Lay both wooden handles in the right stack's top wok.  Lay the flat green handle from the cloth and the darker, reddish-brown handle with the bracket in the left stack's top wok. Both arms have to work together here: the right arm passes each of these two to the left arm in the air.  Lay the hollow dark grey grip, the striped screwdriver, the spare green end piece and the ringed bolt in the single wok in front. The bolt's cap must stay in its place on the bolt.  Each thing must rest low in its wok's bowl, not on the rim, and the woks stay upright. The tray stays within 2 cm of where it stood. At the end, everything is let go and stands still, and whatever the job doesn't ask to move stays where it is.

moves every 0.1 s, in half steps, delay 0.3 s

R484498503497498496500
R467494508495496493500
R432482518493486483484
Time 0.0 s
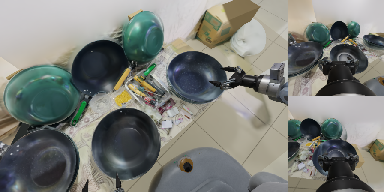C566 R583643344441557557571502571104e658591219 L461644239483557580597498523104e525565112

R407480523489480473484
R393472527492472469474
R395476525494466467482
R423508514493458450477e573266857
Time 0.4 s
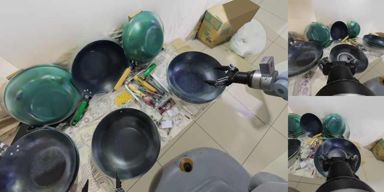C566 R572643346445569548565499576091e661588235 L461644239483557580597498523104e525565112

R448524517496456442485e492264822
R474530535504454440482e438274771
R485526551510452439489e403286730
R487522567516448442488e381310690
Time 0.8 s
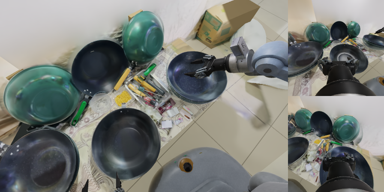C566 R545637346443575533544494590063e667570278 L461644239483557580597498523104e525565112

R483516574521444446492e368340651
R473510576526442451494e366374613
R461504568526446463500e375412577
R453508543518454476500
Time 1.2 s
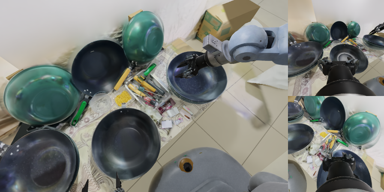C566 R536642346456588520512483598048e652548308 L461644239483557580597498523104e525565112

R456522524515456479500
R449524523515456481500
R447526524515456483500
R452530525514462485500
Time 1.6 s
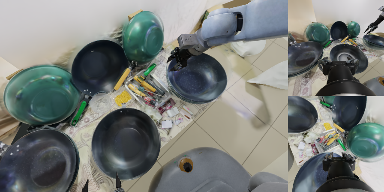C566 R525645355469593519465470589046e626533322 L461644239483557580597498523104e525565112

R456532526512466486500
R461530523510474490500
R463528523509482494500
R476526516503492495500
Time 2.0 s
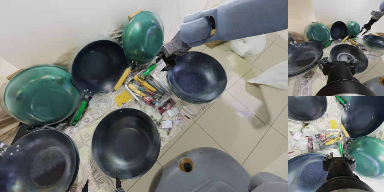C566 R514651359472594519439467572046e609532323 L461644239483557580597498523104e525565112

R485520509
R495510507
R500504502
hold
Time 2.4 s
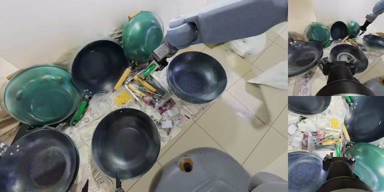C566 R509655361473594521434467567046e600534322 L461644239483557580597498523104e525565112

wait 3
R488508490502496500500
R477514484504492497500
R469534487505482495500
R469550497507476493500
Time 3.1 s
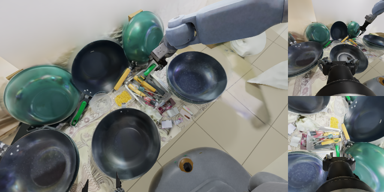C566 R508657361474594521433467566046e596536321 L461644239483557580597498523104e525565112

R481562509505486495500
R485562517504494497500e462560470
R492554522
R492544514
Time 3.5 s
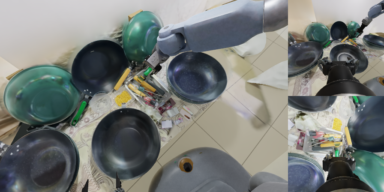C566 R501667359474594520423467555046e588542317 L461644239483557580597498523104e525565112

R496528513
R498518511
R499508506502502500467
R501502504500500500467
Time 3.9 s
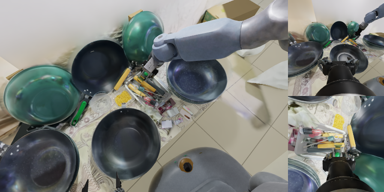C566 R500675361474594521423467555046e583550313 L461644239483557580597498523104e525565112

R498498502500500500477
R500498502502500500482
R498500500500500500482
R498500502500500502482
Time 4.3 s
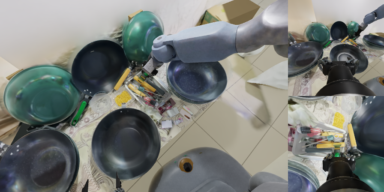C566 R500675362475594521423467555031e582551312 L461644239483557580597498523104e525565112

R502488498
R504480489
R495460474
R491446461e541474523
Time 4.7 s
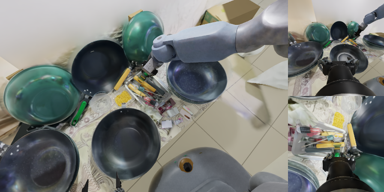C566 R500674361475594521423467555031e584549314 L461644239483557580597498523104e525565112

R482442446494506503490e540480519
R476446435487516506490
R479460449489512506490
R487474470492508503490
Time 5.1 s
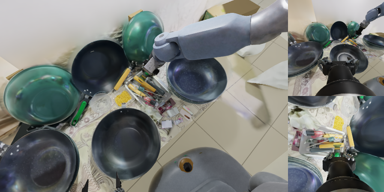C566 R500666356475594522425467558031e589546317 L461644239483557580597498523104e525565112

R496488489496506501490
R498494498
hold
hold
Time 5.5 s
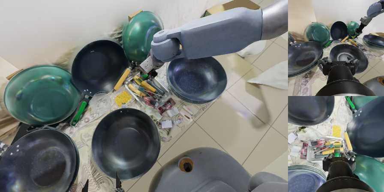C566 R497660348474595518431469565031e592544318 L461644239483557580597498523104e525565112

R496492487498504500490
R489484473494510503490
R479468451487522506490
R475456439481532507490
R470450432477536510490
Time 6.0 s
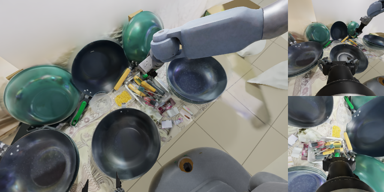C566 R496659346474595517434470568031e593544319 L461644239483557580597498523104e525565112

R470452436476538512490
R475456441476540512490 L508492511502500498500
R479454453479540508490e471396517 L514484522505500495500
R482452456479542508490e477412510 L531466549515498483485
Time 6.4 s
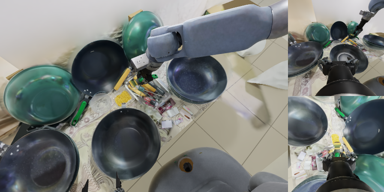C566 R491649333471595508458480589031e594540320 L461644239483557580597498523104e525566112

R482452454477542508490e493440507 L546456567522496474485
R484458454479540508490 L553452580527496469474
R483460452479540510490 L555454582530496464481
R482458444475540510490 L553458582532496464474
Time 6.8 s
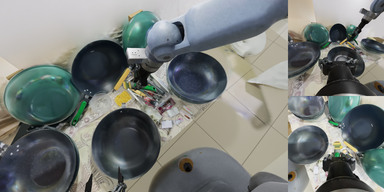C566 R486640323466594500489496599031e593529322 L467639247487551585596485524092e527569115

R479458439475538510490e517498503 L553464582530496464482e502538532
R475458439477534510490e507486503 L551468580527498469484e491534532
R478458445481532507490 L548472577522500474491
R481464451487526506490 L536480567513498483495
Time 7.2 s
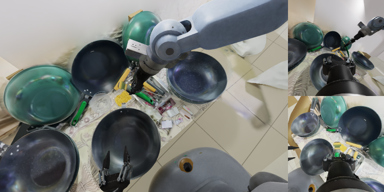C566 R482631312459591496521514597031e597528323 L478629264495533594587455520062e530577121

R483470450489520506490 L528484558507498493500
R489482459490512504490e488480500 L517490540e467510508
R492488475494506501490e484472501 L511492529e455502498
R495494493 L508498513
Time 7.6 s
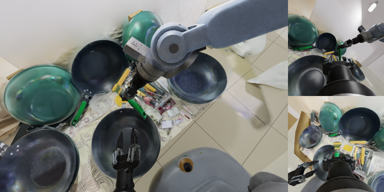C566 R478624302453588495539526588031e597526323 L485626277498523597580443516053e529582127

L505498505
hold
hold
hold
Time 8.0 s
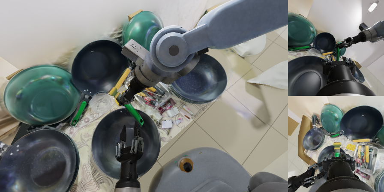C566 R477622299453588493541529587031e596524323 L487625280498523597580442515053e525584128

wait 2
L503502516
L504504532
L504508548
L502512557e464530539
L501512553e459524534
L501510542
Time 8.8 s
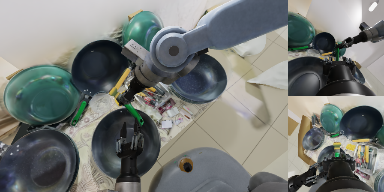C566 R477622299453588493541529587031e596524323 L487626287498523597580442515053e523587133

L503508528
L501506518
L502506510500500500460e485502505
L501502504500500500460e486500500
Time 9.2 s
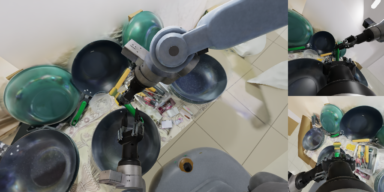C566 R477622299453588493541529587031e596524323 L487627295498522597580442515053e518591138

L500502500498502500467
L500502500498500500485
L502498500500500500491
L502498500500500500491
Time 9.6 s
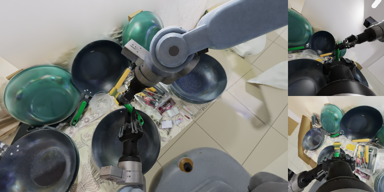C566 R477623299453588493541529587031e596524323 L487628296498523597580442515017e517592139

L502498500500500500491
hold
hold
hold
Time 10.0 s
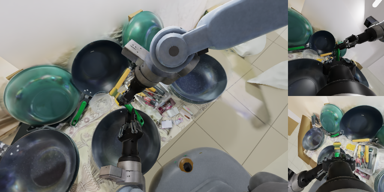C566 R477622299453588493541529587031e596524323 L487628296498523597580442516017e517592139

hold
R500498500500500502514
R500498500500500502513
R502500500500500500510
L498504500
L498504500
hold
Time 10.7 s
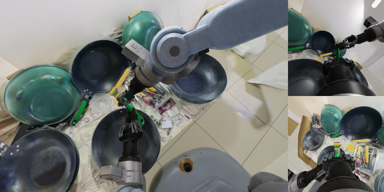C566 R477622299452588494541528587043e596524323 L487627296498523597580442515017e517592139

hold
R508486501
R517470503
R523472516 L484500491498500500490
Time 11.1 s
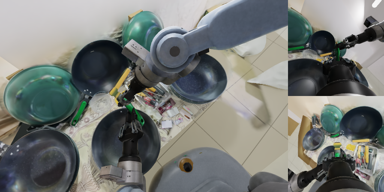C566 R477622299452588494541528587043e597524323 L487628296498523597580442515017e517592139

R528484523504500499500 L469502483494500501490e475488486
R537528548510496500500e523482504 L432504461483496507490e463480476
R542562568514494500500e521496502 L409506447475492508490
R549592585518496497500 L392502438468490512490
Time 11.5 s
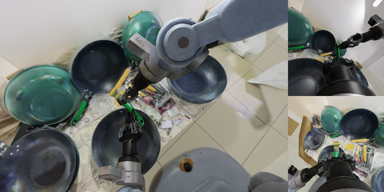C566 R482619303452588495540527588043e601522324 L483629293498528596580443518017e514590137

R542600586522494498500 L385506433460490515490
R543610582522492498500 L383504435456490516490
R541612582522492498500 L388508439454488516490e419476502
R538608577520496497500 L389504444456488518490e395466506
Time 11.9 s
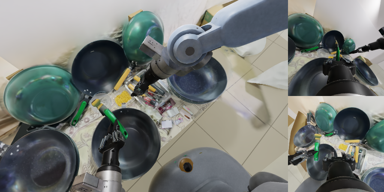C566 R490634317453588504535515592043e604524324 L464633281490549587582455535017e505586134

R533600569516496497500 L395510445454490516490
R524582555510496500500e498554490 L399520445454490516490
R522570547e502552489 L392526442452492517490e345402533
R511546530 L394536440454492514490e364404544
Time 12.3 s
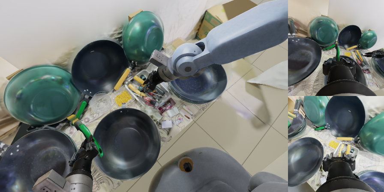C566 R497655331453587513530502595043e603533323 L442637267477574563581480555017e486577135

R506528523 L383536437454492518490
R500512510 L391548436462492513490
R501506504 L392552440469492509490e443452545
L396562439483494505490e460458525
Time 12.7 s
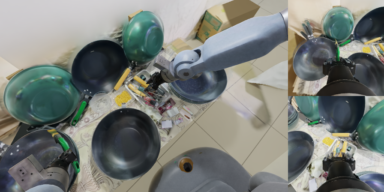C566 R500666338453587515530500595043e603540321 L418645253463588530578511562017e459561143

L399566443
L415570444
L430570451
L452562470e491500520
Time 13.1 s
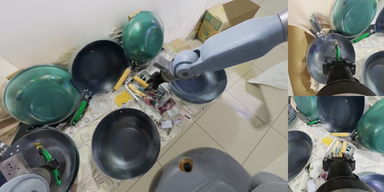C566 R500666338453587515530500595043e602540321 L398658242460590520576520562017e452555149

L463554474e490498522
L477534484
L487526486
L496516490498500500529
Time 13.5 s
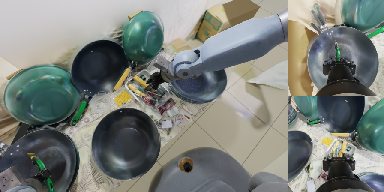C566 R500666338453587515530500595043e602540321 L390669238460589520575520563017e451556151

L499508492498500500529
L499504496500500500522
L498502498500500500506
L499500496
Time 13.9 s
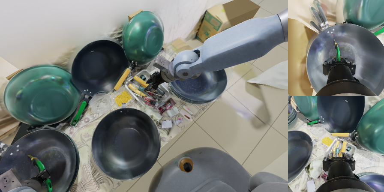C566 R500666338453587515530500595043e602540321 L388672236460589519575520563038e451556152

hold
hold
hold
hold
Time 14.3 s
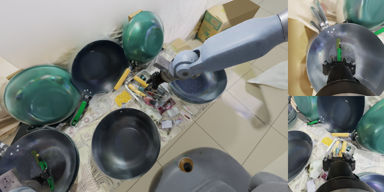C566 R500666338453587515530500595043e602540321 L388672236460589519575520563044e451556152

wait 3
R494512501 L506484497
R489522504 L511468494
R485532507 L513446496
R484536513 L518434497
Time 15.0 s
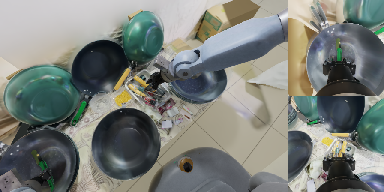C566 R499668338452587515530500595043e601542320 L389670235460590519575521563044e450553151

R486532511 L514442502e483440487
R490524510 L514442502500502500508e482438491
R490522510e492528487 L514434500500502500508
R491518508e496528489 L513438504502502500505
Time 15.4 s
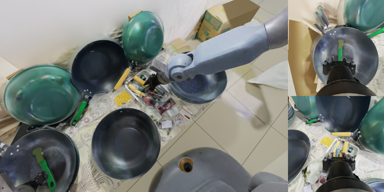C566 R496674339453587515530500596043e597547318 L392659233460590519575521563045e448544147

R495514505 L511450502
R495510505 L510454500
R496506503502500500469 L505470503
R500502502502500500469 L501490506
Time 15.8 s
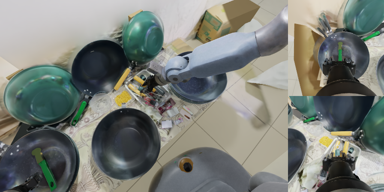C566 R494678340453587515530500596043e595551316 L394647233460590519575520563051e446534145

R505502503502502498478
R505502503500502498487
R504502501500500500487
R504502501500500500487
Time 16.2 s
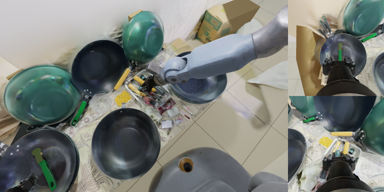C566 R493678340452587516530499596025e594551316 L394644233460589519575520563051e446530144

R504488501
R502476502
R496458499
R491452495e524484512
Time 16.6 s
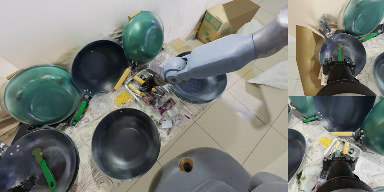C566 R494677340453587515530499595025e595550317 L394645233460590519575520563051e446531144

R491456494e524488508
R493466493
R493474493
R491476495
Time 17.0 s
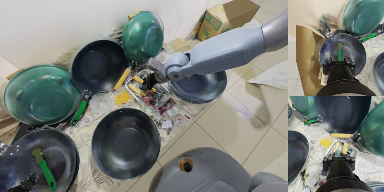C566 R494669340453587516530499595025e598547318 L394645233460590519575520563051e446531144

R493480495 Le495490505
R493482495 Le495490505
R493482495498502500490
R493480495
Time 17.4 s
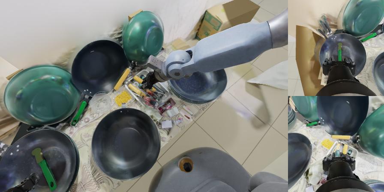C566 R493666339453587515530499595025e600545319 L394645233460590520575520563051e446530144

R493482497
R496488499
R496494499
R496496501
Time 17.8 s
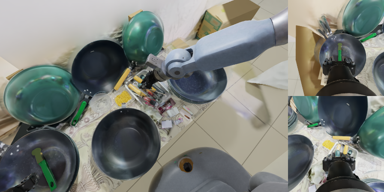C566 R493663338453587515530500595025e600544320 L394645233460590519575520563051e445530145

R496496501
R496496501
R496496501
R496496501
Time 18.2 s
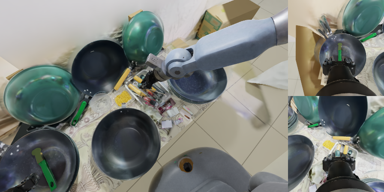C566 R493663338453587515531500595025e600544320 L394645233460590519575520563051e445529145

R498496500
hold
hold
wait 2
R494488489498502502490
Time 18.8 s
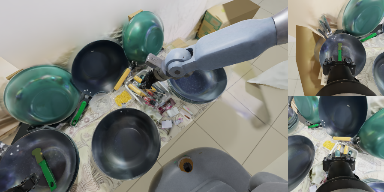C566 R493663338453587515531500595025e601543320 L394645233460590519575520563051e445529145

R490476475494504503490
R475458441487508504490
R467446416479512506490
R456452388471516509490
R454466378467520510490
R452494366463522509490
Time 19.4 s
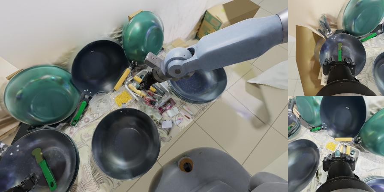C566 R487654326451587509539512591025e602545320 L394645233460590519575520563051e445529145

R452512366461522511490
R455534372463520511490
R460550379467520508490
R460564389476516504490e476594443
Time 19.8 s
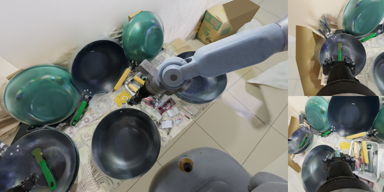C566 R478652303446584497551536579025e601551317 L394645233460590519575520563051e445529145

R462576399482512503490e472592434
R467578418490506502490
R473578440
R477568463
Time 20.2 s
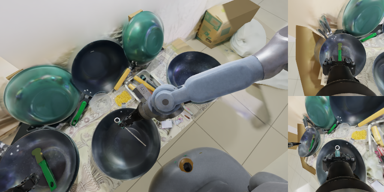C566 R470663280441580488557552564025e595566308 L394645233460590519575520563051e445529145

R483562475e478542453
R490544492e489534463
R495528493
R496512499498502500518
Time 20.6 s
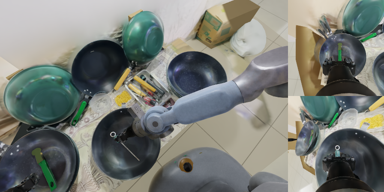C566 R464678271441580488557552564025e588576298 L394645233460590519575520563051e445529145

R497504496498500500518
R499502496500500500514
R499502496500500500505
R499502496
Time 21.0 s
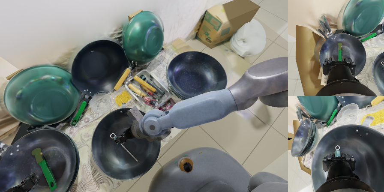C566 R464680271441580488558552563038e587579294 L394645233460590519575520563051e445529145

R499502496
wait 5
R511486502
R519474505
R542450521504498497500
R560430532507496495500
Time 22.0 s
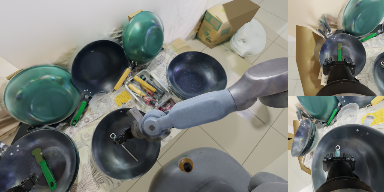C566 R465680270441580488558552563042e589578296 L394645233460590519575520563051e445529145

R573420544515492491500e573468548
R577416545518490489500e570464542
R580420551520490484500
R579426559523488482500
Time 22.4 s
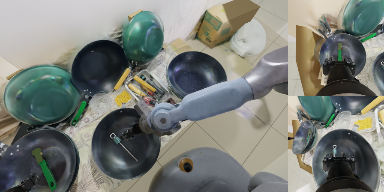C566 R480667279447585493559542569042e601571305 L394645233460590519575520563051e445529145

R581438567525486483500
R586450572527486481500e546450530
R584474585525488481500e543456523
R574490588522490484500
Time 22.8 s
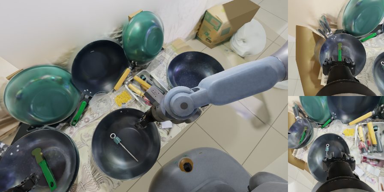C566 R495655290458591503557525578042e611563312 L394645233460590519575520563051e445529145

R560526585518494487500
R539550572514494489500
R526560554509498492500e483486507
R513556540e477486506
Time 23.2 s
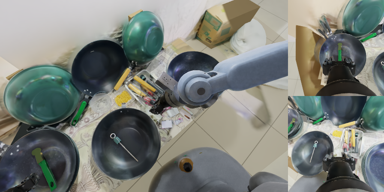C566 R511656309469594516552503585042e616555316 L394645233460590519575520563051e445529145

R503536528
R502524522
R500510510
R500504502e492492503
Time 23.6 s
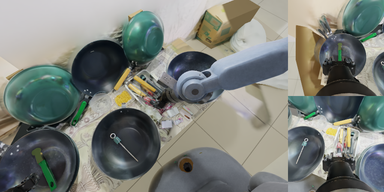C566 R513665316471594518552499585042e615553317 L394645233460590519575520563051e445529145

Re492490503
hold
hold
hold
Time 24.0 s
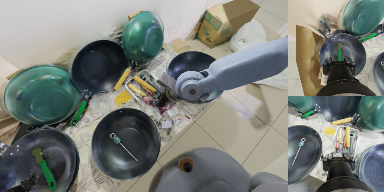C566 R513667317471594518552499585042e614553317 L394645233460590519575520563051e445529145

hold
R495512507
R490522514
R489540516
R486550515e462512492
R490548512e462508494
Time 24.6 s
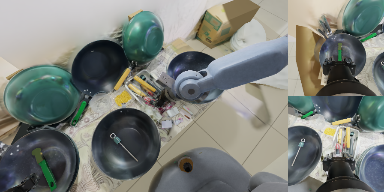C566 R511668318471594518552500585042e611554317 L394645233460590519575520563051e445529145

R494538513
R496524513
R499518504
R500510502500502498467
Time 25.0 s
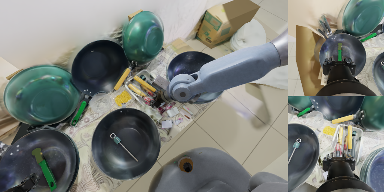C566 R509677320471594518552500585042e606556316 L394645233460590519575520563051e445529145

R500504500500500498467
R502502500500500500477
R502502500500500500485
R502500500500500500485
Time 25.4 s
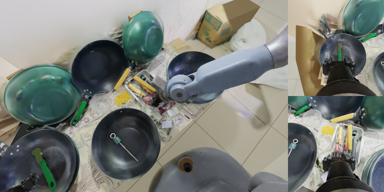C566 R508679321472594518553499585025e604557315 L394645233460590519575520563051e445529145

R502500500500500500485
R502488500
R500476500
R496448499e505466517
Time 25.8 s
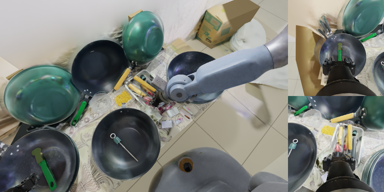C566 R508679321471594518553500585025e605556315 L394645233460590519575520563051e445529145

R493426495e510454521
R493434493
R494452487
R496474490
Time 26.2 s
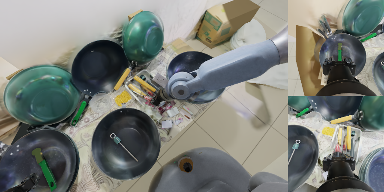C566 R509670321472594519553499585025e606553317 L394645233460590519575520563051e445529145

R496488499
hold
hold
hold
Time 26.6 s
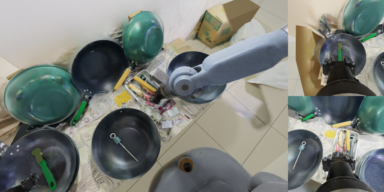C566 R508664319471594518553500585025e607548319 L394645233460590519575520563051e445529145

R496486487498502500490
R489474473
R475452437495504507490
R467440406492506510490
R460454375488508512490
R456472364486510515490
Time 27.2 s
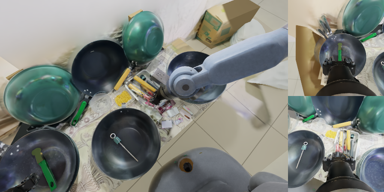C566 R506658312470594517556502583025e607549319 L394645233460590519575520563051e445529145

R460506355484510513490
R461530361486510513490
R468560374488508510490e474592444
R471578383489508508490e478598433
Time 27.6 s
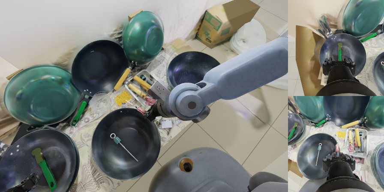C566 R498653289463592513562514578025e604556315 L394645233460590519575520563051e445529145

R476588413492506503490
R478588431
R482578465
R488570478e491548451
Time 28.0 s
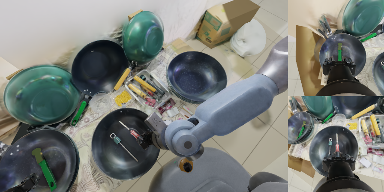C566 R491667265458590508564524573025e598571305 L394645233460590519575520563051e445529145

R491548495e503540461
R497534494
R493514497500502500516
R496504499500500500516
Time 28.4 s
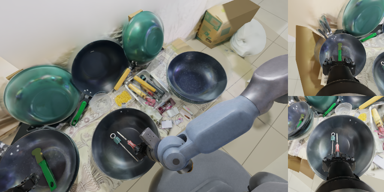C566 R488681260458591508564523573025e593580296 L394645233460590519575520563051e445529145

R498500498500500502513
hold
hold
R499502496
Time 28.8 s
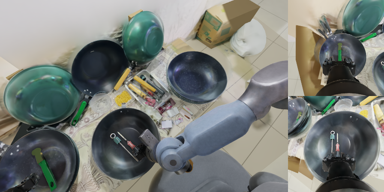C566 R487682260458590508564523573039e593582294 L394645233460590519575520563051e445529145

hold
hold
hold
hold
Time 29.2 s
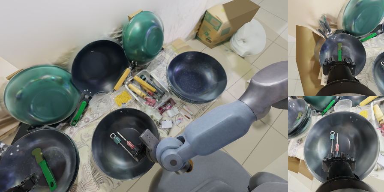C566 R487682260458590508564523573039e594581294 L394645233460590519575520563051e445529145

hold
R506482499
R512464498
R518428519502498500500
R523400539
R517398574506496499500e552466542
R515408595508494497500e551466538
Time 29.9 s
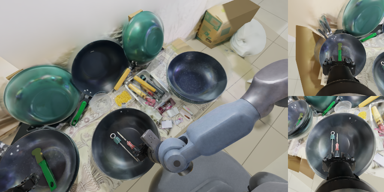C566 R491673262459591509564522573039e598578299 L394645233460590519575520563051e445529145

R511430618510494496500
R506442629512492498500
R506462637511494496500
R507476641511494496500
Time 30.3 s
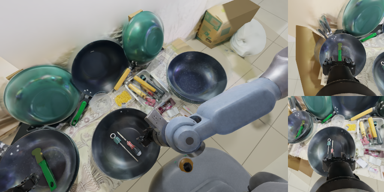C566 R494658279461591511561517577039e605571306 L394645233460590519575520563051e445529145

R507490645513494496500e515456526
R510500649513494494500
R509514645511496494500
R510524649511498496500
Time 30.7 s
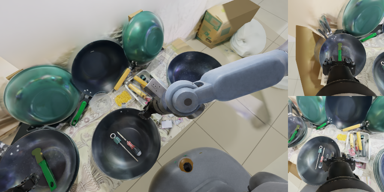C566 R495653306462591516557509582039e609561313 L394645233460590519575520563051e445529145

R513538634509498494500
R516544623509498494500e468470512
R513542595506500497500e465472510
R515538583
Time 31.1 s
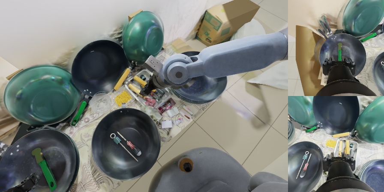C566 R496657333464591521553502585039e608555316 L394645233460590519575520563051e445529145

R509528553
R506520533
R502510514e486490502
R501502506e490488504
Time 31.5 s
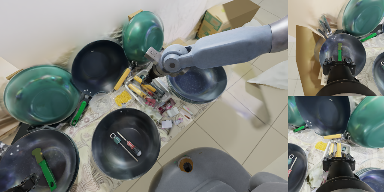C566 R498666349465591523553499585039e602552317 L394645233460590519575520563051e445529145

R501496506
R498496502
hold
hold
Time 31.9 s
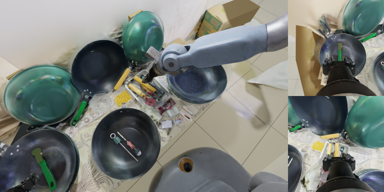C566 R498667350465591523553499585039e600551317 L394645233460590519575520563051e445529145

R494510503
R489522504500504500500
R483540505500506500500
R483550509500508500500
R488544512
R492538514e462512482
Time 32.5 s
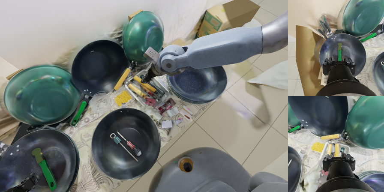C566 R495672351465591524555499583039e596554315 L394645233460590519575520563051e445529145

R496526513e470504489
R500516510
R501506508500500498470
R500504502500500498470
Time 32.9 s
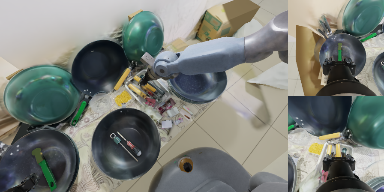C566 R493678352465591524556500583039e590557312 L394645233460590519575520563051e445529145

R500502500500500500479
R502500500500500500488
R502500500500500500488
R502500500500500500488
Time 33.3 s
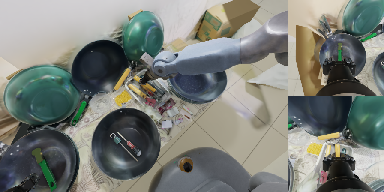C566 R493679353466591524556499583022e589557312 L394645233460590519575520563051e445529145

R507490495
R513478492
R510450490
R508428490
R499430492
R492444491
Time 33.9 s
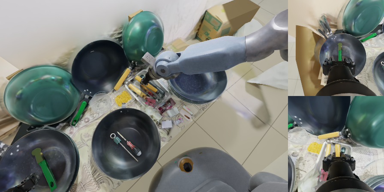C566 R496675352467591524557499582022e593555314 L394645233460590519575520563051e445529145

R495472493
R498490498
hold
hold
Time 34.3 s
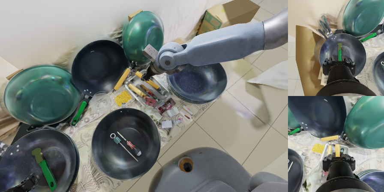C566 R496664351466591524556499583022e598549318 L394645233460590519575520563051e445529145

hold
R500480500
R500462500500500498490
R498424502497500496490
R502396502495502493490
R530396509495502493490e529416525
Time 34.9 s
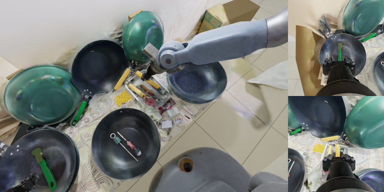C566 R497659351468592523557499582022e600544320 L394645233460590519575520563051e445529145

R559410510493500493490e545410525
R605448518494500487490
R622474521491500485490
R628508514489500486490
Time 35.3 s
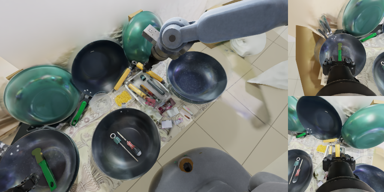C566 R507640353474595519558500581022e607532323 L394645233460590519575520563051e445529145

R627522520491502485490
R625546519491502485490e528464499
R619558520494500489490
R611572521497502492490
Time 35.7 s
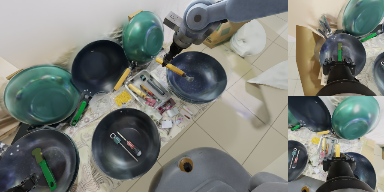C566 R533643356484598511559500581022e618522324 L394645233460590519575520563051e445529145

R604584516497502494490
R583586510e500520500
R569584510e488520500
R548568510
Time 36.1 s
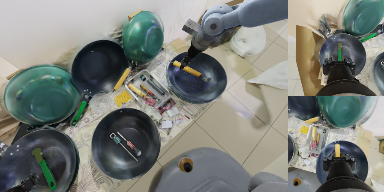C566 R552655359489599509558499581022e622522324 L394645233460590519575520563051e445529145

R538558508
R519540505
R511526504e476504502
R505512503500500500518e478496502
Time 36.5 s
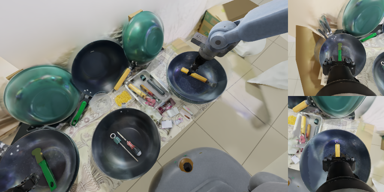C566 R563670361489599509559499581022e622526324 L394645233460590519575520563051e445529145

R503502506500500500518
R499498504500500500514
hold
hold
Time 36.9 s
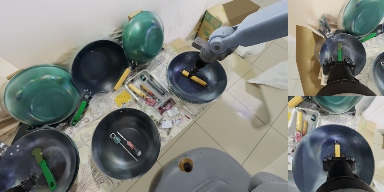C566 R565673361490599508559499581037e619528324 L394645233460590519575520563051e445529145

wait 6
R502482500
R502464498
R495426493502502502500
R487400482503502504500
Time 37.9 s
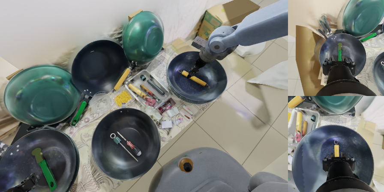C566 R565672361490599508559499581039e621525324 L394645233460590519575520563051e445529145

R451394464506500509500e524420496
R422400449506500511500e505428495
R399430437508498511500
R384456439510500512500
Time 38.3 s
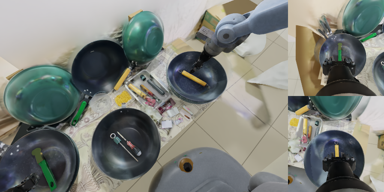C566 R561654359487598512561499579039e625516324 L394645233460590519575520563051e445529145

R376486432508500513500
R376506441509500515500
R378528444508500513500
R382540454508502513500e431576500
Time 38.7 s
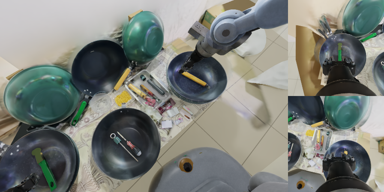C566 R538643348479596519562498578039e619511324 L394645233460590519575520563051e445529145

R384554466508502511500e430592494
R388568475508504511500
R398572487508504509500
R417574500505504507500
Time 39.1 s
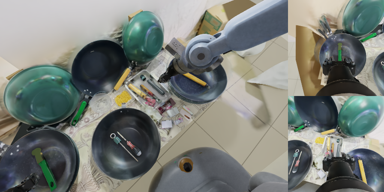C566 R510653337469592526563499578039e602525323 L394645233460590519575520563051e445529145

R439564513e456580471
R454556514e470574471
R472540513
R481526509
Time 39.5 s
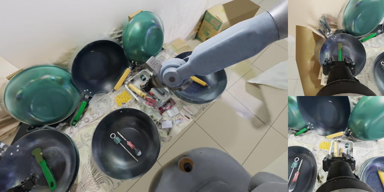C566 R493666336466589529564499577039e589539319 L394645233460590519575520563051e445529145

R494512509
R498504502
hold
hold
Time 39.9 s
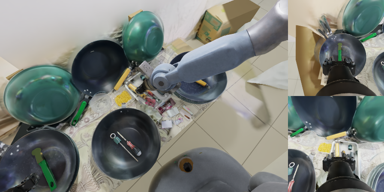C566 R490671338466589529564499576039e586546316 L394645233460590519575520563051e445529145

hold
R496512503
R491524508
R488538514500498500500
R487546521e485550472
R491542520e491550473
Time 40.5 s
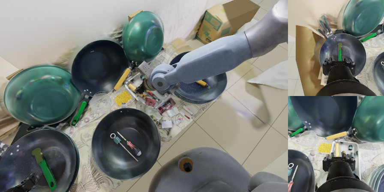C566 R488674338465589529564500577039e584550313 L394645233460590519575520563051e445529145

R492536514
R492522512
R496514511
R499506506502500500472
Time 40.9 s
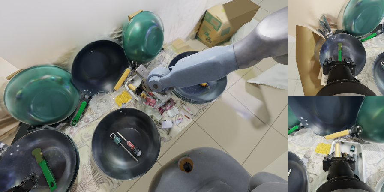C566 R486681340465589529563500577039e581555310 L394645233460590519575520563051e445529145

R502502502502500498472e506512497
R502502502500500500481e508510497
R500502500498502500487
R503500504500500500486
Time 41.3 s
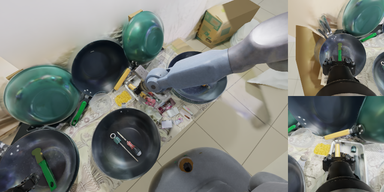C566 R485683341466589530563498578025e580558308 L394645233460590519575520563051e445529145

R503500504500500500487
R510490498
R515478491
R514448489
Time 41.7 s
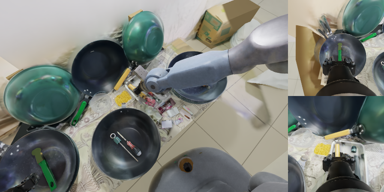C566 R485683341465589529563499577025e581558308 L394645233460590519575520563051e445529145

R510422486
R507426493e552478527
R505444491e546494516
R502476487
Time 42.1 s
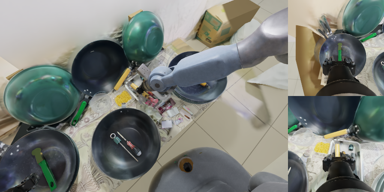C566 R490672341466589530564498577025e588554313 L394645233460590519575520563051e445529145

R497492492
R498496498
R498496500
R498496500
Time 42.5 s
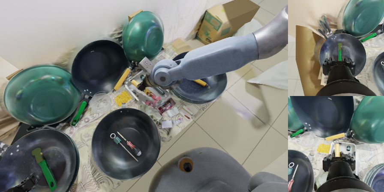C566 R491668340466589529563499577025e593552316 L394645233460590519575520563051e445529145

R498496500
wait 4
R507484503
R515470503
R531438505500500498490
R545414500498498498490
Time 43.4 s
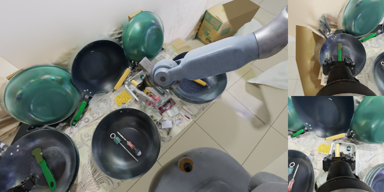C566 R491667340466589529563499577025e595550317 L394645233460590519575520563051e445529145

R566406507498496498490
R589416507495494497490
R607440508495496497490e614450510
R615456506496496499490
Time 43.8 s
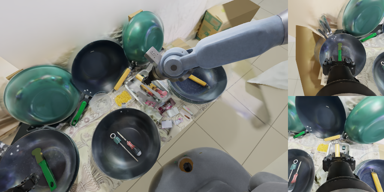C566 R502651342467590528563498578025e608541321 L394645233460590519575520563051e445529145

R620482503495494497490
R621496509495496497490
R621524507495498497490
R619542509497498496490
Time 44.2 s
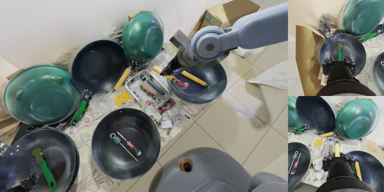C566 R526642346469591526561498579025e630532321 L394645233460590519575520563051e445529145

R605570506
R592588506
R569596502
R549594503
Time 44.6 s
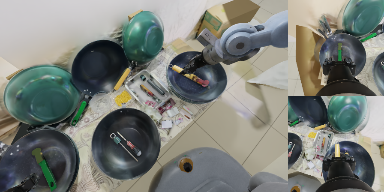C566 R552651349470592524559499581025e646531317 L394645233460590519575520563051e445529145

R525578502
R516566501
R508546501
R506532499
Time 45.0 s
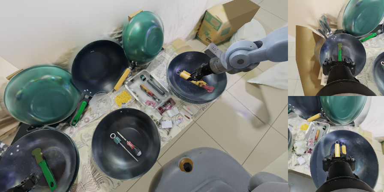C566 R560667350470593523560499580025e647535316 L394645233460590519575520563051e445529145

R502516498498498498518
R500506498498498498518
R500502500500500500514
hold
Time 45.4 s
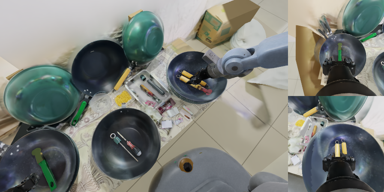C566 R561673350471593523559499581033e644539316 L394645233460590519575520563051e445529145

R502502498
R504504497
R504504497
R502502498
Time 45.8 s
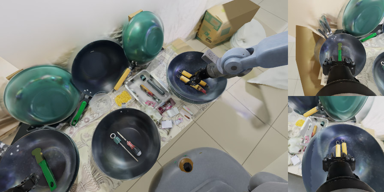C566 R561673350471593523559499581041e644539316 L394645233460590519575520563051e445529145

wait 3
R504484497
R507466495
R504428489
R501400482500502498500
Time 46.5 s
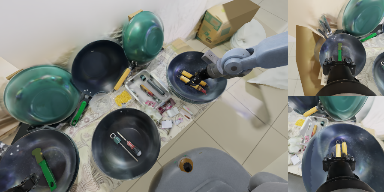C566 R561673350471593523559499580041e646537316 L394645233460590519575520563051e445529145

R471386475499502496500
R444384469499502496500
R408412474499502496500
R389444479501502494500
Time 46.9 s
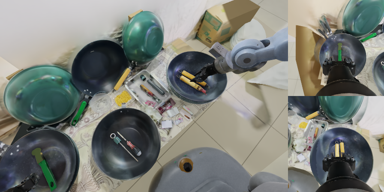C566 R563656347475594523561497579041e649531316 L394645233460590519575520563051e445529145

R374488486501502492496
R374518500501504492500
R386552508501506492500
R397570516503506491500
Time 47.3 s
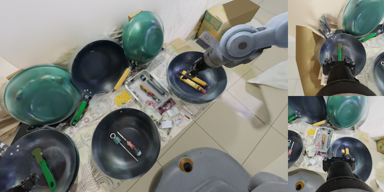C566 R541644342480595524563494577041e636530320 L394645233460590519575520563051e445529145

R419580522501506492500e371538492
R433582526501506494500e385534484
R459570532503504495500
R471560521
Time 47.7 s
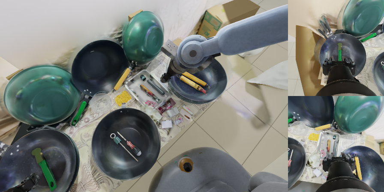C566 R519657342486596524565491576038e610538322 L394645233460590519575520563051e445529145

R483542519
R490528512
R497512507
Re490492500
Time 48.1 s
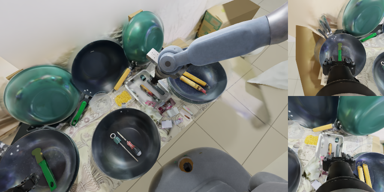C566 R511669347488596525566489575038e596544319 L394645233460590519575520563051e445529145

Re490490502
R496498501
R494498501
R496498499
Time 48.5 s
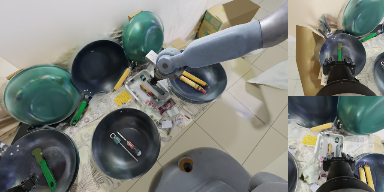C566 R511671348489596525566488574038e593545318 L394645233460590519575520563051e445529145

hold
hold
hold
R497512507500504500500
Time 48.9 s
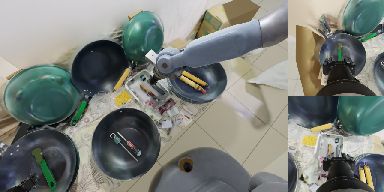C566 R511670348488596525566488574038e592546318 L394645233460590519575520563051e445529145

R496524513
R497540519500506500500
R500550522500508500500
R501548518
R503540518
R502526514
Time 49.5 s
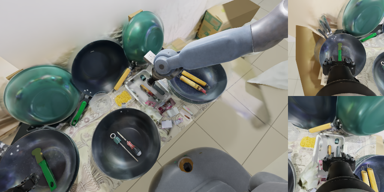C566 R509677350488596525569490572038e589549315 L394645233460590519575520563051e445529145

R504518510
R503510506502500498471
R504504501502500498471
R502502502500500500480
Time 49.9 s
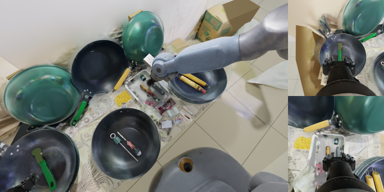C566 R509683352489596525569489571033e585554312 L394645233460590519575520563051e445529145

R502502502500500500488
R504502501500500500488
R505502503500500500488
R502488500
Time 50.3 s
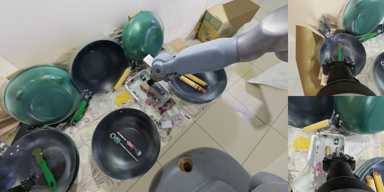C566 R509683352489596525569489571021e585554312 L394645233460590519575520563051e445529145

R501474494
R491446481
R480424469
R476434468
R478452469
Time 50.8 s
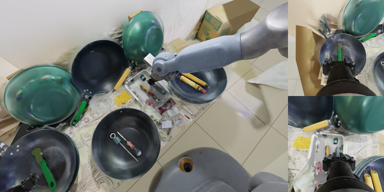C566 R510679351490596526570488571021e587551314 L394645233460590519575520563051e445529145

R490478479
R495490493
hold
hold
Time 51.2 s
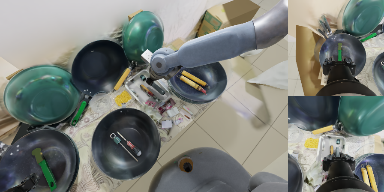C566 R506669346489596525569489571021e589546317 L394645233460590519575520563051e445529145

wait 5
R494486489498500502490
R490474475
R474448446493498505490
R463432417490496510490
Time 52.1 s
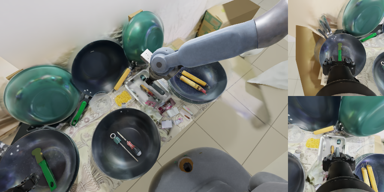C566 R506667345489596525570490571021e591544318 L394645233460590519575520563051e445529145

R455436394486494515490
R455452372484492515490
R454474364482492515490
R451486360482492515490
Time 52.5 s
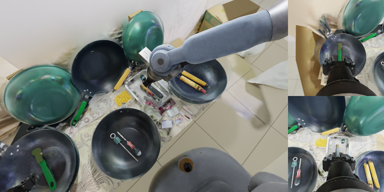C566 R500655331482597519569499572021e593541319 L394645233460590519575520563051e445529145

R453512362482494513490
R453528360482494513490
R456556378488496510490e475582462
R455576392491496508490e469594449
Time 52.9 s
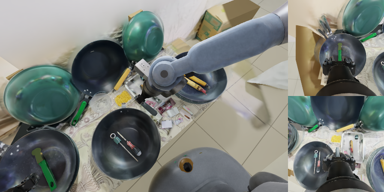C566 R489653301470595505565517574021e592547317 L394645233460590519575520563051e445529145

R465592419492500501490
R471594450
R480584481
R490572492e490558455
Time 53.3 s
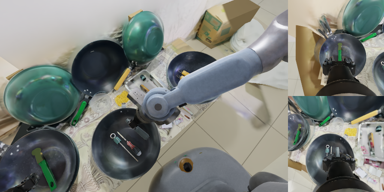C566 R481666282466594499562524574021e587558310 L394645233460590519575520563051e445529145

R494550501e502548465
R497536494
R495514495500500502518
R500506498500498500518
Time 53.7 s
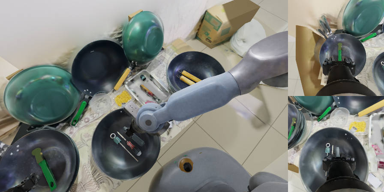C566 R478680280466594499563523574021e582567302 L394645233460590519575520563051e445529145

R501502496500498500514
hold
hold
hold
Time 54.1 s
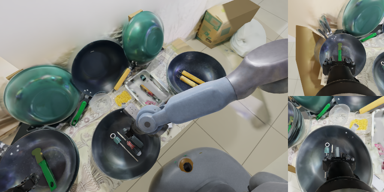C566 R478682279466594499563523574038e582570300 L394645233460590519575520563051e445529145

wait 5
R504484499
R508466501
R515424503502500500500
R521392504504500499500e546482532
R524380518506498501500e553478533
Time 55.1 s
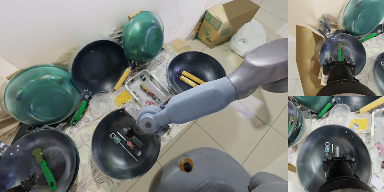C566 R479679279466594499563523574038e584569302 L394645233460590519575520563051e445529145

R532386531508498501500
R537418571512498498500
R535448597514498498500
R540490621515500495505
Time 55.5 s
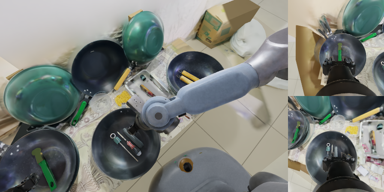C566 R486658284468595505564518575038e593563309 L394645233460590519575520563051e445529145

R537514628515500495505
R535538630515500495500
R533548630515502495500
R533554616511502494500
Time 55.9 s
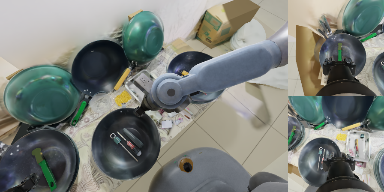C566 R494655309470594515562508578042e600556315 L394645233460590519575520563051e445529145

R529554609510502496500
R524548589506502497500
R520544568e484492503
R512530545e482488503
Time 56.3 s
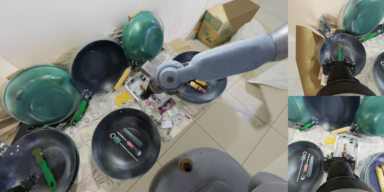C566 R498664330472593522562501578042e602555316 L394645233460590519575520563051e445529145

R510516535
R503506518
R499500506
hold
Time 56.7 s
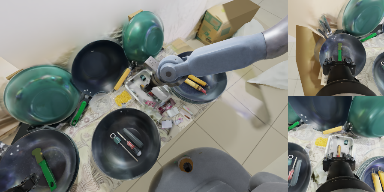C566 R502671339473594522563499578042e600554316 L394645233460590519575520563051e445529145

hold
R497512507500502500500
R496524511502506500500
R496540513502508500500
R493550516500508500500
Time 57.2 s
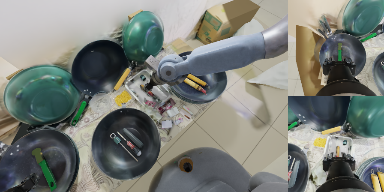C566 R501672341473594523563499577042e598556315 L394645233460590519575520563051e445529145

R493546516
R497536517
R498524513
R500516510
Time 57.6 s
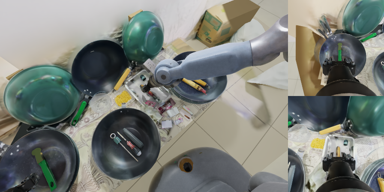C566 R499680342474594524566500575042e594559312 L394645233460590519575520563051e445529145

R501508506500502500467
R501502504500502500467
R500500500500500500477e494492503
R500500500500500500487e494492503
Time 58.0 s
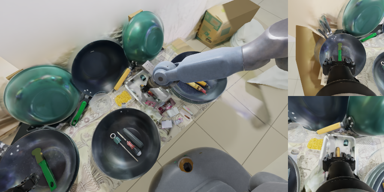C566 R499684344474594524567499575028e591561310 L394645233460590519575520563051e445529145

R500500500500500500487
R500500502500500500487
R507488495
R512476490
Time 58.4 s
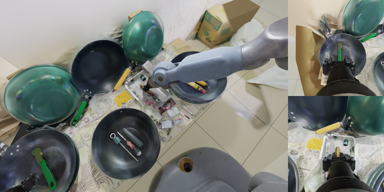C566 R499684344474594524567499574023e591560311 L394645233460590519575520563051e445529145

R505448481
R493426473
R480432469497498505490
R478450467495500507490
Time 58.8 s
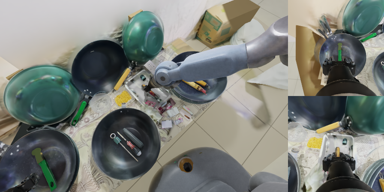C566 R501677342475594525567498574023e595557313 L394645233460590519575520563051e445529145

R489474482
R495490495
hold
hold
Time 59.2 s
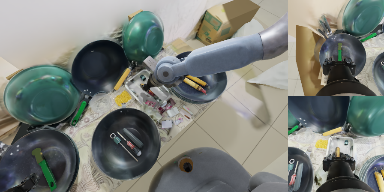C566 R498669337472593523567502574023e598554316 L394645233460590519575520563051e445529145

hold
R492486491498500502490 L516494507502500500500
R484476480497500505490 L529486515504500497500
R464452456492502512490 L565478533510502488500
R448434436487502517490 L588468548517502483500
R433422418482502525490 L607462556524502475500
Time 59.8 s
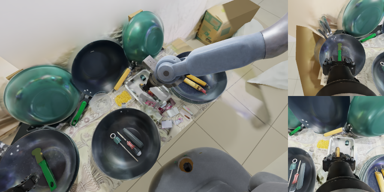C566 R496665334470593521568505573023e599553316 L399643235462590521575517563051e445527144

R430420413479504530490 L616464561527502471500
R431424407475504531490 L616464559529502468500
R428428403475504531490 L618466560531502466500
R434436412478504526490 L616470557529502467500
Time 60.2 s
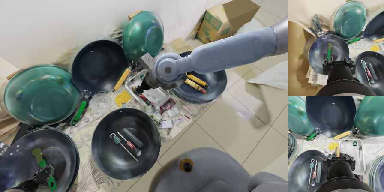C566 R483650319454588510567527569023e602553317 L420635247479590539576490564051e446520143

R441444417482502524490e503538481 L617474554529502467500
R449458430487502517490e497538480 L618474556529502468500
R459470438490500512490 L618478556525502471500
R471478460493500507490 L611484556520502476500
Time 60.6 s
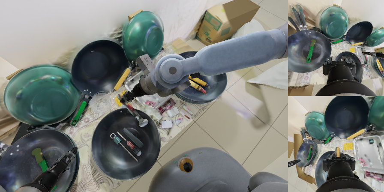C566 R472638305440580501563547562023e604555316 L441629259499582557571461558051e446516143

R481486473 L603486553515502481500
R489494486 L583490546508502490500
R496498490 L564494541
L540494533
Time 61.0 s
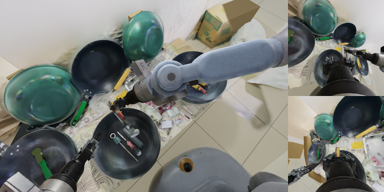C566 R466634297436576498561553559023e602560313 L462625271512572568564441550051e446522143

L527496526e508548501
L511498514e508532499
L507500505
hold
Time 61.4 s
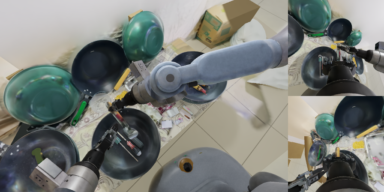C566 R465633296435576497560553559023e601560313 L471625277513571569564441549051e446531145

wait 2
L504510511
L506518523
L509530537
L508540543
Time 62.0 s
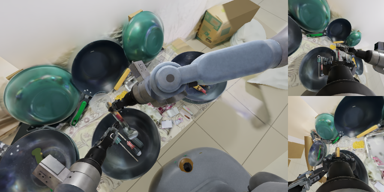C566 R465633295435576497560553559023e601560313 L473626279513571569563440549051e447539146

L507538537
L504530532
L502522520
L502514514
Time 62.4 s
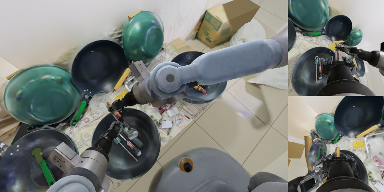C566 R465633295435576497560553559023e601560313 L475632286514571569563440549051e449549149

L499506506500500500460
L500502502500500500460
L500502500500500500471
L500500500500500500489
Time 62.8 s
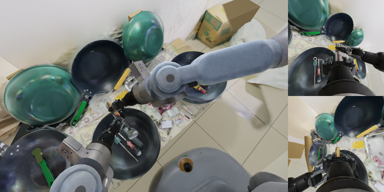C566 R465633295435576497560553559023e601560313 L475635289513571570563440549040e450555152

L500500500500500500488
L500500500500500500488
hold
hold
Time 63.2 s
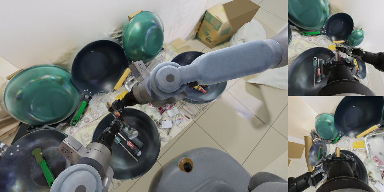C566 R465633295435576497560553559023e602560313 L475635289513571569563440549023e450555152

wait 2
R500500500500500500518
R500500500500500500518
R500500500500500500514
hold
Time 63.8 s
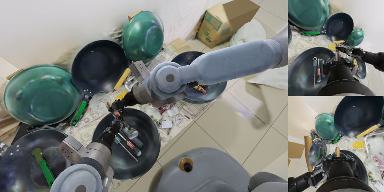C566 R465633295435576497560553559030e602560313 L475636289513571569563440549023e450555152

hold
hold
hold
R511488502
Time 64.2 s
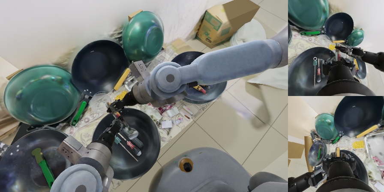C566 R465633295435576497560553559039e603559314 L475636289513571569563440549023e450555152

R523474502
R531476517 L484500493498500500490
R535482526504500499500 L469500485496500503490
R548512563509500492500 L427500468489500508490
R556536590516500487500 L403500454484500513490
R559558614521504480500e518502501 L377500449477498520490
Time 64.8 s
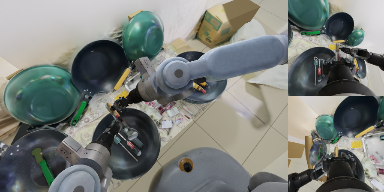C566 R472630300436577498561552560039e608557315 L471636286513573567564442550023e449551151

R556566612524504477500e504508497 L377506445473498521490
R552572611524506475500 L373506447474498523490
R554576610526504473500 L372512443470498524490
R551576615528504475500 L373520445470500524490
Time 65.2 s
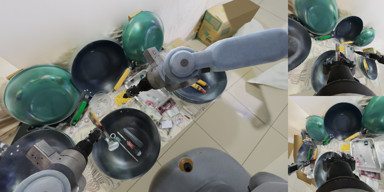C566 R484641321448584512568533566039e610556316 L447638274503585553571461559023e446544150

R551578615526506475500 L373526447472500523490
R549578603521504480500 L383540446475498519490
R546574598517504483500 L385548445476498516490
R540566578510504488500 L393566446484498511490
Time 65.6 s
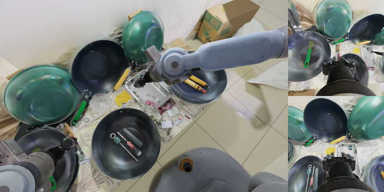C566 R492655340462588527573511568039e606556315 L425641264489593535575484564023e445543152

R529554560503502495500 L400576453491498508490
R523538541 L425586456494498503490
R519526527 L445588467
R506512509 L468578479e497520531
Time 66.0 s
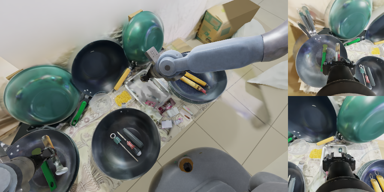C566 R499669356469588535574500567039e601559314 L401655253480595525576499565023e444547157

R503506504 L481568485e495514531
L490546492
L497532494
L497516496498498502518
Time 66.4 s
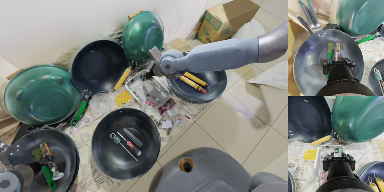C566 R500671358469588535574500567039e600559313 L395670250481595525576499565023e444551162

L497506496498500502518
L502502498498500500514e495492505
L502504498500500498505
hold
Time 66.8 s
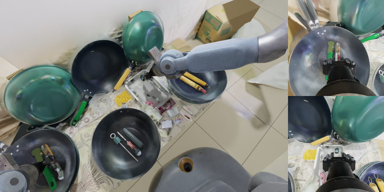C566 R500671359469588535574500567039e600559313 L395672250480595524575500566037e444552164

L497500496
hold
hold
hold
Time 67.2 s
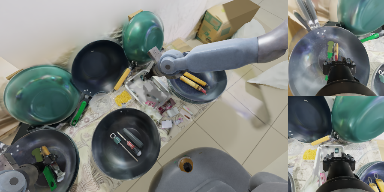C566 R501671359469588535574499567039e600559313 L395672250480595524575499566040e444551164

hold
hold
hold
R494512503500504500500 L504484497
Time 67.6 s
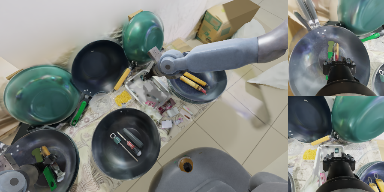C566 R501671359469588535574499567039e600560313 L395673249480595524576499566040e444551164

R489522506500510500500 L507468493
R487530508500514500500 L507448493500500502514
R493532517502514500500 L511434494500500500514
R497528517502512500500 L512442498500502500509
R499524516500508500500 L508440499500502502535e493454483
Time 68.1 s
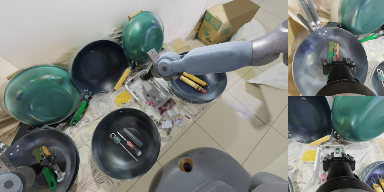C566 R498675359471589536577500563039e596562311 L395667248480595524575500566045e443547161

R495524515 L508432499500502500533e493448481
R497520517 L502438500500502502522
R500516512 L504450501500500500511
R502514510 L510454500500500500506
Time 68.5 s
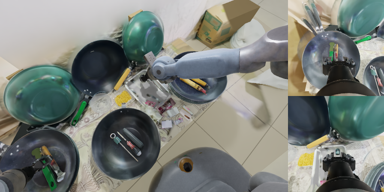C566 R496681361472588538581500559039e589566307 L397652246480595523575500566082e442538156

R501508506500500498471 L501468504
R503502504500500498471 L501488504
R501498504500500500480
R501498504500500500485
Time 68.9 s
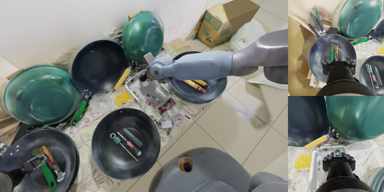C566 R496683362473589538581499559028e586567305 L398645246480595523575500566090e442533153

R501498504502500500485
R501498504502500500485
R500486498
R499474494
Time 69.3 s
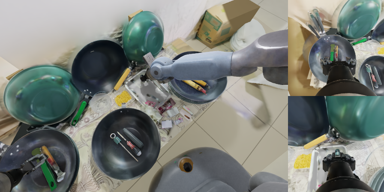C566 R496683363473589538581499559025e587566305 L398645246480595523575500566090e442533153

R494460489
R493456485
R491460483
R493468485 Le495488507
R496478489 Le495486507
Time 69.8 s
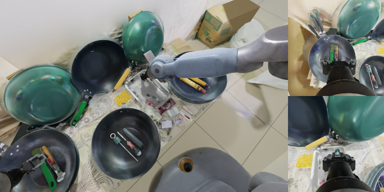C566 R497677362474589539581498559025e590564308 L398645246480595523575500566090e442532153

R499482492
R499484492
R497484492
R497486492
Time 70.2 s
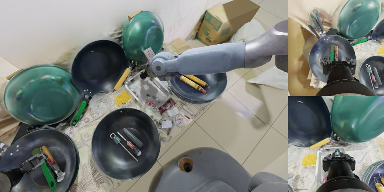C566 R496672360474589538581498559025e593562310 L398644246479595523575500566090e441531154

R499486492
R499486494
R499492496
hold
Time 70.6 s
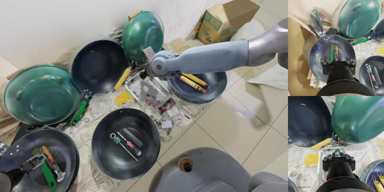C566 R496669358474589538581498559025e594561311 L398645246480595523575500566090e441531154

hold
hold
R499494484
R499488470498498500490
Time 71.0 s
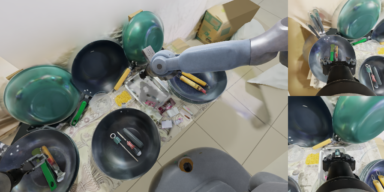C566 R496668358474589538581498559025e596560312 L398645246479595523575500566090e441531154

R490474433498492500490
R490464408498490500490
R479456380496484501490
R480452374496482499490
R481454369496480499490
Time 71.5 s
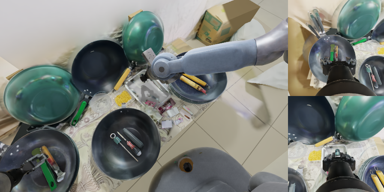C566 R496663344473589536578498563025e599560313 L398645246479595523575500566090e441531154

R483460369496480499490e507514493
R487470368496480499490e498522488
R484478365496480499490
R484500365498482498490
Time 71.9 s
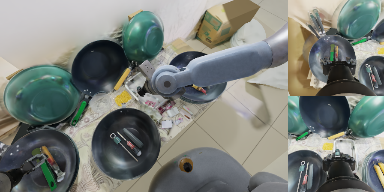C566 R493654319470590531569498572025e600560313 L398645246479595523575500566090e441531154

R487522366496484499490
R493558390496490499490
R494582418e481562449
R501596447e491562447
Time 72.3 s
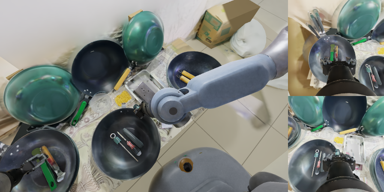C566 R490655293468591525560499580025e596567307 L398645246479595523575500566090e441531154

R504596467
R502576489
R503564495
R502544500e502526475
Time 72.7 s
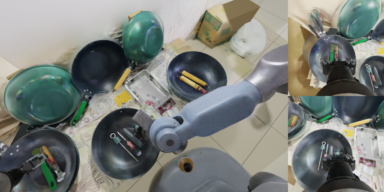C566 R489671283467591524559500580025e593575300 L398645246479595523575500566090e441531154

R504530499e506524479
R501514496500500500516
R498504498500498500516
R498500498500498500513
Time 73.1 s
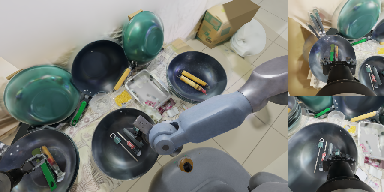C566 R489680283468591525560499580025e593579296 L398645246479595523575500566090e441531154

hold
R503502504
R503502504
R503502504
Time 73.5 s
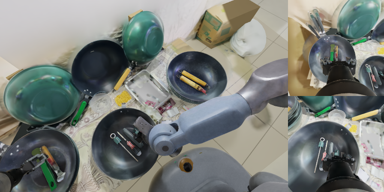C566 R489681282467591524559500581039e593580295 L398645246479595523575500566090e441531154

R503502504
R503502504
R503502504
R503502504
R503502504
R503502504
R503502504
R503502504
R506488501
R510476498
R512444488498500500506
R510414478498500502505
R504392475499498504535e527494514
R505386473496498503533e525492514
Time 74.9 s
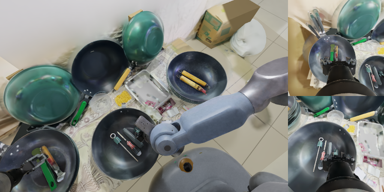C566 R492676283470592526560497580042e595579297 L398645246479595523575500566090e441531154

R504402475494498503535
R499416482497498505519
R500444488498498502510
R496462489e489476520
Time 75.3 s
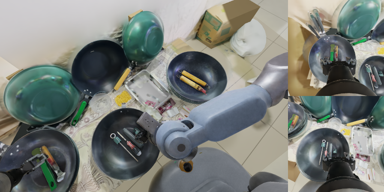C566 R495656280469592525560498580080e599577300 L398645246479595523575500566090e441531154

R497482492e491480516
R495490497
R499498494
R499498492
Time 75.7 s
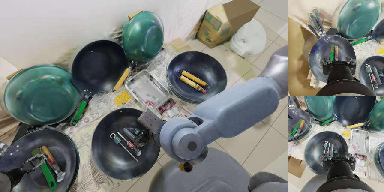C566 R495648279469592525559499581089e599574303 L398645246480595523575500566090e441531154

R499498492
R499498494
R497498496
hold
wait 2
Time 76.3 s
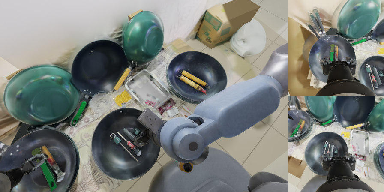C566 R495647279468592524559499581089e599573304 L398645246480595523575500566090e441531154

hold
hold
hold
hold
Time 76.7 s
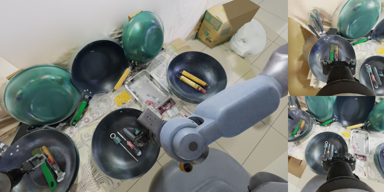C566 R495647279468592524559499581089e599573304 L398645246480595523575500566090e441531154

hold
hold
hold
hold
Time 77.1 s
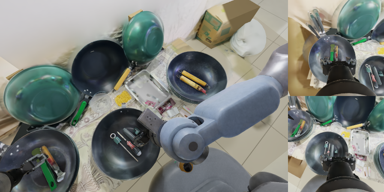C566 R495647278468592524559499581089e599573304 L398645246480595523575500566090e441531154

hold
hold
hold
hold
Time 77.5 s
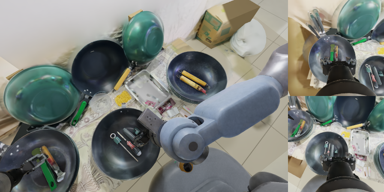C566 R495647278468592524559499581089e599573304 L398645246480595523575500566090e441531154

done
